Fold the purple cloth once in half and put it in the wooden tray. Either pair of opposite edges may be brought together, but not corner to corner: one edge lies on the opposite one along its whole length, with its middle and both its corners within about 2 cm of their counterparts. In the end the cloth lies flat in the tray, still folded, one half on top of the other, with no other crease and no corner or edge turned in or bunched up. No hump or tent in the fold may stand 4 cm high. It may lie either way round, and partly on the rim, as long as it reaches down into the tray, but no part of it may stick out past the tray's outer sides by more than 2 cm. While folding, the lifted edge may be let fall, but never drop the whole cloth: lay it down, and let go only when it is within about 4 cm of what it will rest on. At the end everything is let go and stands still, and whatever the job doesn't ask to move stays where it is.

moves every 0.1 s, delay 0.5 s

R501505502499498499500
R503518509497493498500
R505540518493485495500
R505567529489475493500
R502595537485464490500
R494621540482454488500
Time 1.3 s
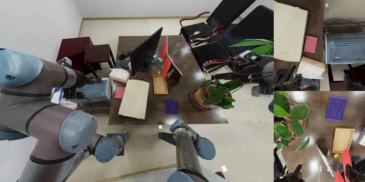C565 R617596319499587550400501497088 L434603313497589545400499495087

R493601531485462490500
R483617527483456489500
R472631520482451489500
R475607514485460491500
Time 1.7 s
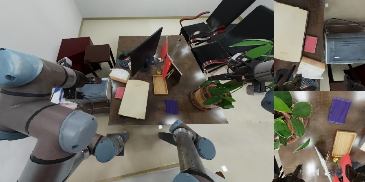C565 R618607324496590544402504482088 L434603313497589545400499495087

R465622506483454491500
R458630494482450491500
R464604492486459493500
R459610482485455493500
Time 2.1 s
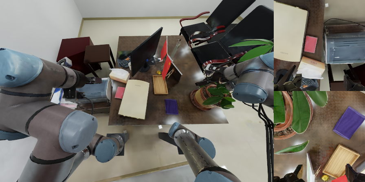C565 R616634332492596528415508448088 L434603313497589545400499495087

R458607473485455493500
R458605466485454494500
R462594464486458495500
R471572468489467496500
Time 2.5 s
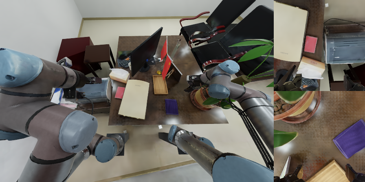C565 R607664333492599511442504419088 L434603313497589545400499495087

R481547477492478497500
R489527485495487498500
R494514492497494499500
R497507496499497500500
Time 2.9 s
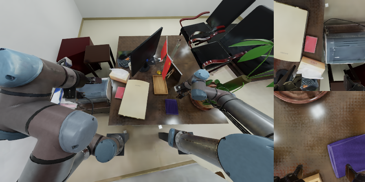C565 R598689327496600497475496403088 L434603313497589545400499495087

R499504498
R500502499
hold
hold
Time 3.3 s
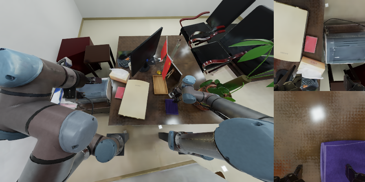C565 R593700322499600490492490401088 L434603313497589545400499495087

hold
hold
hold
hold
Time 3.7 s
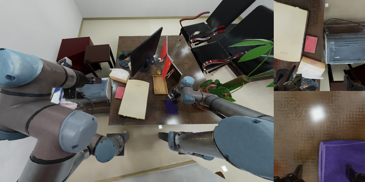C565 R593701321499599490494490401088 L434603313497589545400499495087

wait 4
R500501501500500500460
R499502501500500500460
R499502501500500500460
R499503500
R499504500500500500460
R499504500500500500475
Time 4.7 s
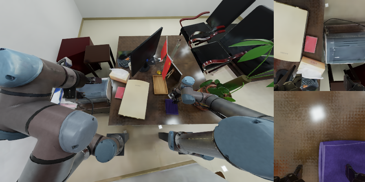C565 R593701322499599490494490401088 L434603313497589545400499495087

R499504500500500500488
R499505500499500500488
R499505499
R499505499
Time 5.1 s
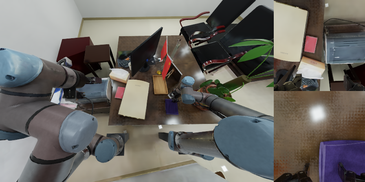C565 R593701322499599490493490401048 L434603313497589545400499495087

R499504500
R499504500
R499504501
R499504501
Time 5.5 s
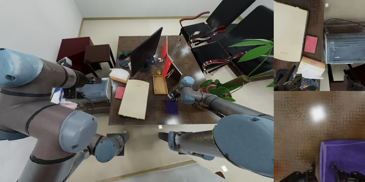C565 R593702322499599490493490401036 L434603313497589545400499495087

R499504500
R500503500500500500464
R500502500500500500464
R500502500500500500464
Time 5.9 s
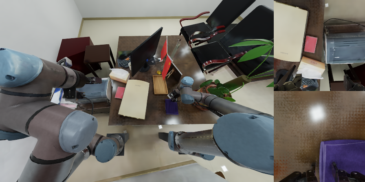C565 R593702322499599489493489401036 L434603313497589545400499495087

hold
R500502499500500500476
R500501499500500500490
R500501499500500500492
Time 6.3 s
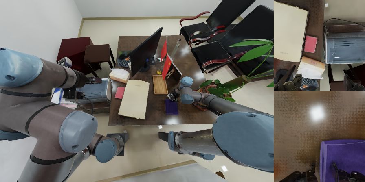C565 R592703322499599489493489401036 L434603313497589545400499495087

R500500499500500500492
R500500500500500500492
hold
hold
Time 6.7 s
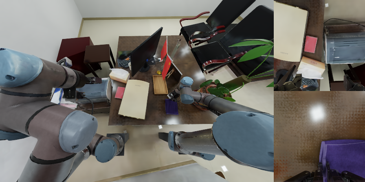C565 R592703322499599489493489401009 L434603313497589545400499495087

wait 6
R494489506508499499492
R488479511516499499492
R482468516524498499492
R477462519529498499492
R475458522531498499492
R473456523533498499492
R472455524533497499492
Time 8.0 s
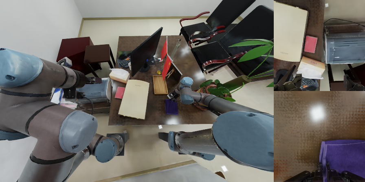C565 R592702323499600492493492401009 L434603313497589545400499495087

R471455524533497498492
R469454525533497498492
R469454525534497499492
R468454526534498499492
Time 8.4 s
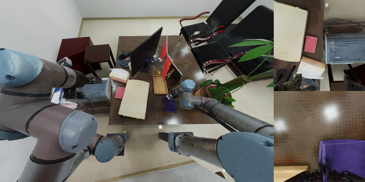C565 R587693328500599516495516401009 L434603313497589545400499495087

R467453526534498499492
R466454527533498499492
R465454527533497499492
R473465520525498499492
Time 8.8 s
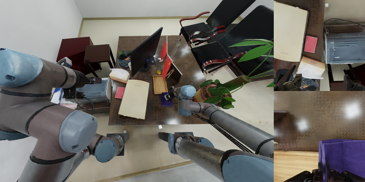C565 R580683334501590543498543410009 L434603313497589545400499495087

R481476513517498500492
R489486506510499500492
R495493502505500500492
R498497501
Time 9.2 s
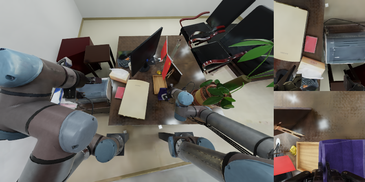C565 R572671341500575566500566425009 L434603313497589545400499495087

hold
hold
hold
hold
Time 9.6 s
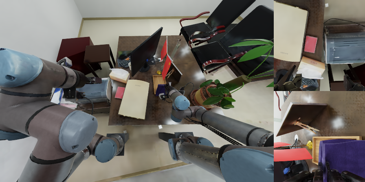C565 R567666344499565576501576435009 L434603313497589545400499495087

hold
hold
hold
R500503505501500500492
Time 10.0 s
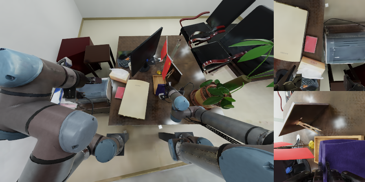C565 R567665344500564577501577436009 L434603313497589545400499495087

R501505511503499500492
R501507516505499500492
R501508521507499500492
R501507519506499500492
R501508519507500500492
R501509519507500500492
R500511520508500500492
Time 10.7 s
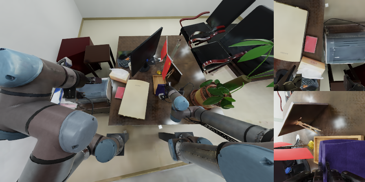C565 R567666345500563577501577437009 L434603313497589545400499495087

R500512521508500500492
R500509516507500500492
R500511516506500500492
R500512515505500500492
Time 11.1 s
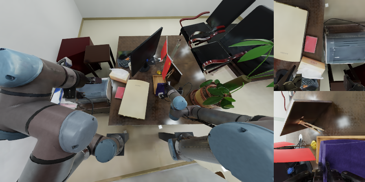C565 R567669350499559581501581441009 L434603313497589545400499495087

R500514516505500500492
R501513514505500500492
R501514514504500500492
R500515514
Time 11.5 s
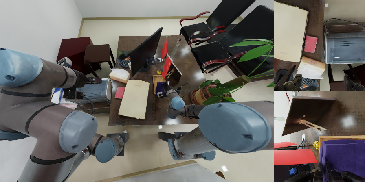C565 R567671354499554584501584446009 L434603313497589545400499495087

R500516514
R500516513
R500515513
R500512510
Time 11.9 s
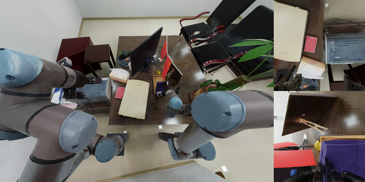C565 R567675358499551586501586449009 L434603313497589545400499495087

R500511509
R500510508
R500510507
R500510507
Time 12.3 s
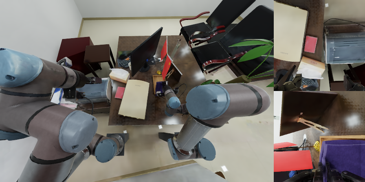C565 R567679361499550587501587450009 L434603313497589545400499495087

R500509506
R500509506
R500508506
R500507505
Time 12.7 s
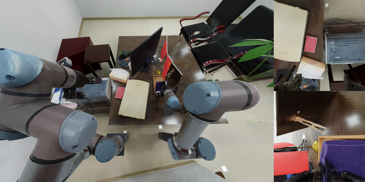C565 R567682363499550587501587450009 L434603313497589545400499495087

R500506505
R500504504
R500499498499500500492
R500493491
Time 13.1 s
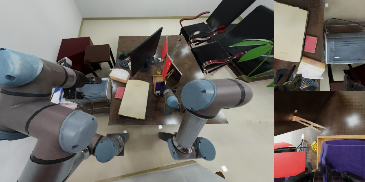C565 R567684364499550587501587450009 L434603313497589545400499495087

R500493491
R500493492
R500495495
R500497498
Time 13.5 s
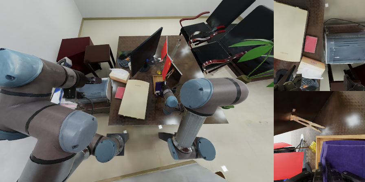C565 R567685365499550587501587450009 L434603313497589545400499495087

R500498499
hold
hold
hold
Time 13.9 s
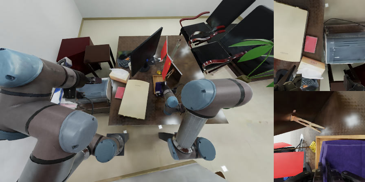C565 R567684363499551586501586449009 L434603313497589545400499495087

hold
R500487495
R500473489
R500464485
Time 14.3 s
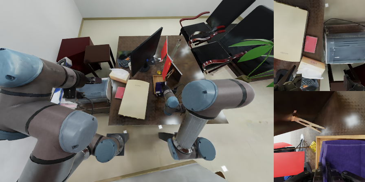C565 R567684362499551586501586449009 L434603313497589545400499495087

R500459482
R500462485
R500467489
R500474493
R500480496
R500487498
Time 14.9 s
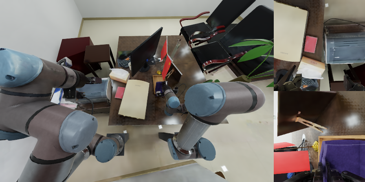C565 R567677360499551586501586449009 L434603313497589545400499495087

R500493499
R500497499
hold
hold
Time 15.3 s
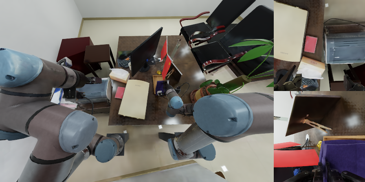C565 R567669357499551586501586449009 L434603313497589545400499495087

hold
hold
hold
hold
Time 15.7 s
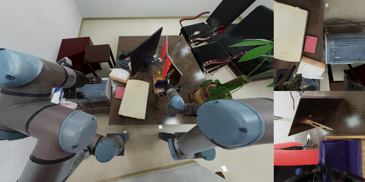C565 R567668357499551586501586449009 L434603313497589545400499495087

hold
R500503496
R500507491
R500511487
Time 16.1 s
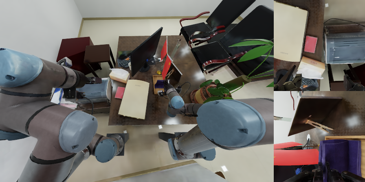C565 R567668357499551586501586449009 L434603313497589545400499495087

R501514484
R501513485
R501511484
R500508484499500500492
R500506484
R500505484
R500504485498500500492
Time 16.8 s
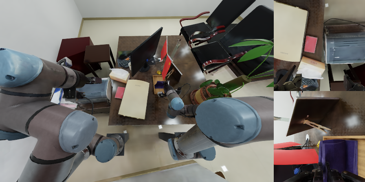C565 R568670354499551586501586449009 L434603313497589545400499495087

R500503486
R500502488
R500502489
R500502490
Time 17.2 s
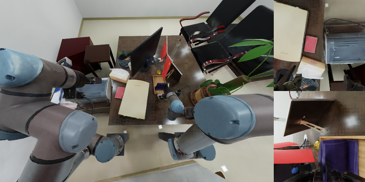C565 R568672350499552586501586448009 L434603313497589545400499495087

R500501491
R500500492
R500500492
R500499493
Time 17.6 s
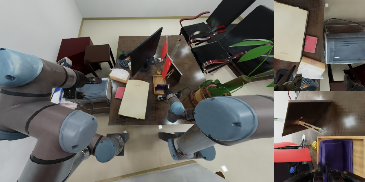C565 R568673347499553585501585447009 L434603313497589545400499495087

R500499494499500500492
R500499494
R500499495
R500500495
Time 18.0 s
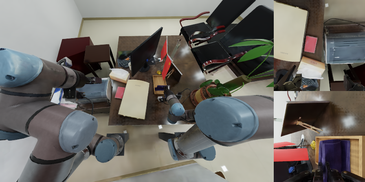C565 R568674344499553585501585447009 L434603313497589545400499495087

R500500495
R500500496
R500500496
R500500496
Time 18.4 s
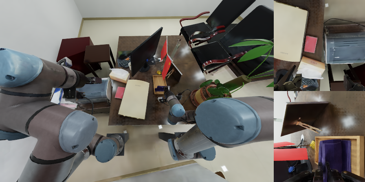C565 R568673343499553585501585447009 L434603313497589545400499495087

R500499496
R500499496
R500499496
R500499496
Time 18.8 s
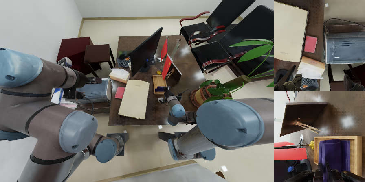C565 R568674342499554584501584446009 L434603313497589545400499495087

R500500497
R500500498
hold
hold
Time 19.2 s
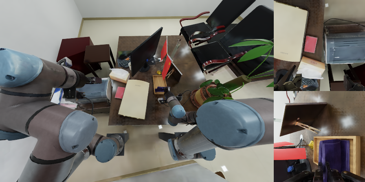C565 R568674341499554584501584446009 L434603313497589545400499495087

hold
hold
hold
R499494510499500500492
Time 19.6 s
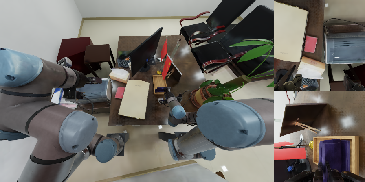C565 R568673340499554584501584446009 L434603313497589545400499495087

R499487521
R499486526
R499487529
R500490528501500500492
R500493525
R500497524502500500492
R500501524
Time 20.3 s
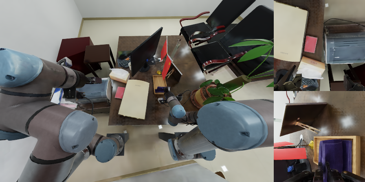C565 R568672343499554584501584446009 L434603313497589545400499495087

R500504524502500500492
R500504522
R500508520503500500492
R500511518
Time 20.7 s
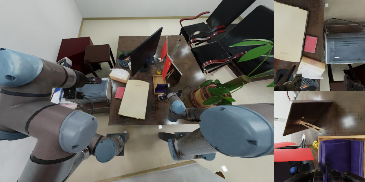C565 R567670349499554584501584446009 L434603313497589545400499495087

R500514517
R500514514502500500492
R501516514
R501516514
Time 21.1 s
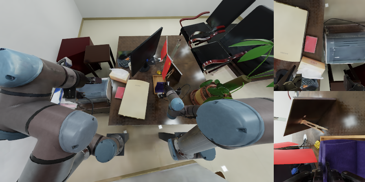C565 R567671354499553585501585447009 L434603313497589545400499495087

R501517514
R500516513
R500516513
R500512510
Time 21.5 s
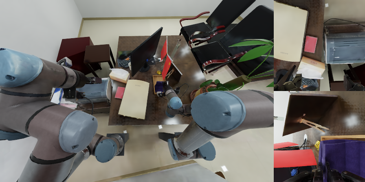C565 R567674358499551586500586449009 L434603313497589545400499495087

R500511509
R500510508
R500510507
R500510507
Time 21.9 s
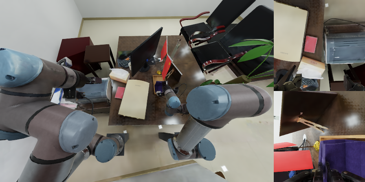C565 R567678360499551586500586449009 L434603313497589545400499495087

R501510506
R501509506
R501508506
R500507505
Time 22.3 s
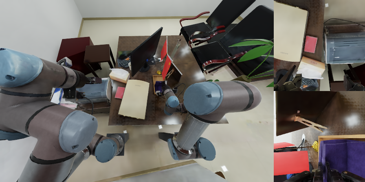C565 R567681363499551586500586449009 L434603313497589545400499495087

R500506505
R500505504
R500499497
R500494491498500500492
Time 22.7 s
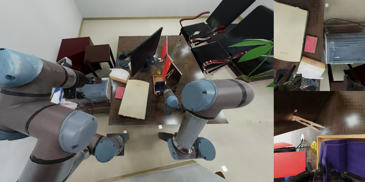C565 R567684364499551586500586449009 L434603313497589545400499495087

R500493491
R500493492
R500495495
R500497498
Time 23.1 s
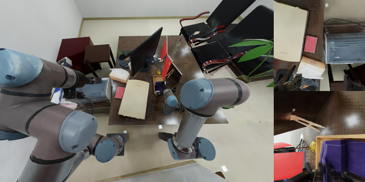C565 R567685365499551586500586449009 L434603313497589545400499495087

R500498499
hold
hold
hold
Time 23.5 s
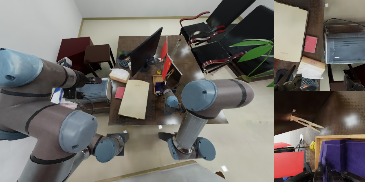C565 R567684363499552585500585448009 L434603313497589545400499495087

hold
hold
hold
hold
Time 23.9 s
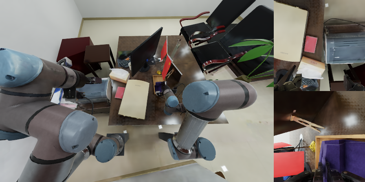C565 R567684362499552585500585448009 L434603313497589545400499495087

R501501494
R501501488498499500492
R501501482
R501500479496499500492
R501500479496500500492
R501503478495500500492
R501506478494500500492
R501508479494500500492
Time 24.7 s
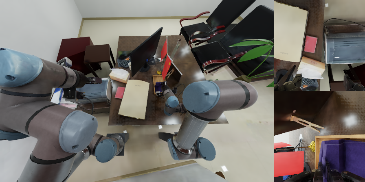C565 R567684361499553585500585447009 L434603313497589545400499495087

R501509480494500500492
R500509481494500500492
R500508483494500500492
R500507484495500500492
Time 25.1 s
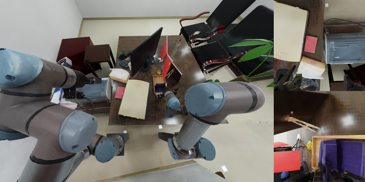C565 R568684356499556583501583444009 L434603313497589545400499495087

R500506488496500500492
R500506490497500500492
R500507492497500500492
R500507492497500500492
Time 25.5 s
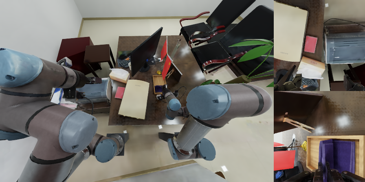C565 R568686351499560580501580440009 L434603313497589545400499495087

R500508493497500500492
R500507493497500500492
R500507494497500500492
R500506494497500500492
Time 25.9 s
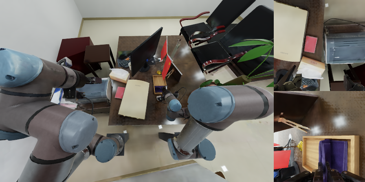C565 R568688348499563578501578437009 L434603313497589545400499495087

R500506495
R500505495497500500492
R500505496
R500504496
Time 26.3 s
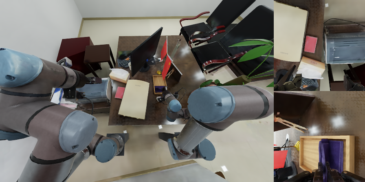C565 R568689346499564576501576436009 L434603313497589545400499495087

R500504497
R500504497498500500492
R500504497
R500504497
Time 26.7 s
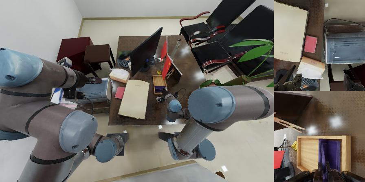C565 R568691345499566575501575434009 L434603313497589545400499495087

R500504497
R500503497498500500492
R499503497
R499504497
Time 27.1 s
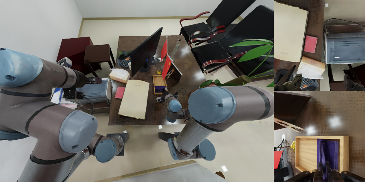C565 R568691345499567574501574433009 L434603313497589545400499495087

R499503497
R500503497
R500502498
R500502498
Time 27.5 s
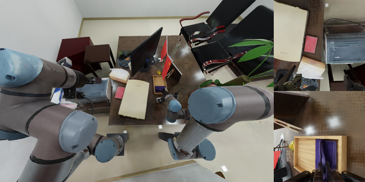C565 R568692344499568573501573432009 L434603313497589545400499495087

hold
hold
hold
hold
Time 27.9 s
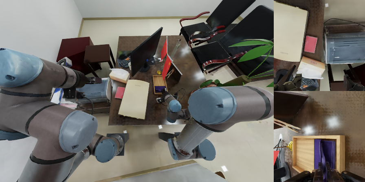C565 R568693343499569573501573431009 L434603313497589545400499495087

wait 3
R500500500499500500520
R500500500499500500520
R500500500499500500520
R500499501500500500520
R500499501500500500512
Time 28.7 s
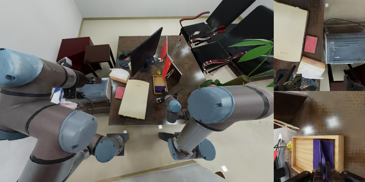C565 R568693343499569573501573431009 L434603313497589545400499495087

hold
hold
hold
hold
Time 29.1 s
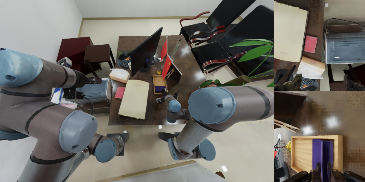C565 R568694343499569572501572431029 L434603313497589545400499495087

hold
hold
hold
R500488492499500500500
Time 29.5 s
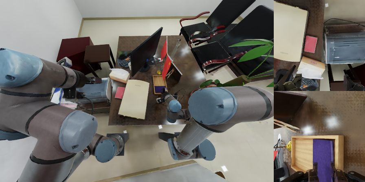C565 R568693343499569572501572431029 L434603313497589545400499495087

R500476483497500500500
R500458473495500500528
R500444465493500500528
R500435463492500500540
R500431463492500500540
R500447471494500500540
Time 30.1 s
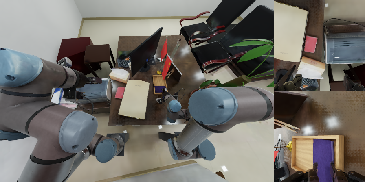C565 R568692342499569572501572431029 L434603313497589545400499495087

R500463480496500500533
R500479488498500500522
R500490494499500500519
R500495497499500500510
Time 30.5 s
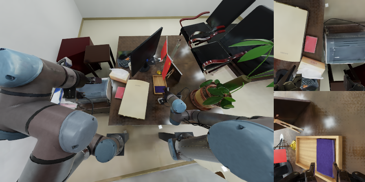C565 R568678335499573568501568427054 L434603313497589545400499495087

R500498498
hold
hold
hold
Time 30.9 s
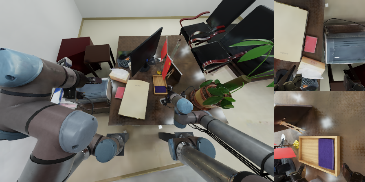C565 R568669330499575566501566425086 L434603313497589545400499495087

hold
hold
hold
hold
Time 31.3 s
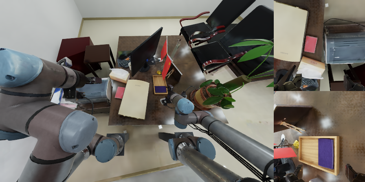C565 R568669330499576565501565424088 L434603313497589545400499495087

hold
hold
hold
hold
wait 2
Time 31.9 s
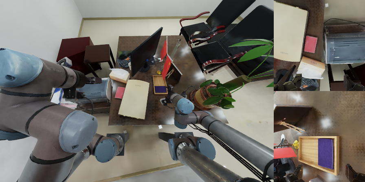C565 R568669330499576565501565424088 L434603313497589545400499495087

hold
hold
hold
hold
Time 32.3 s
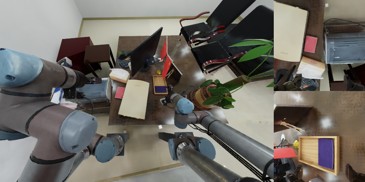C565 R568669330499576565501565424088 L434603313497589545400499495087

done
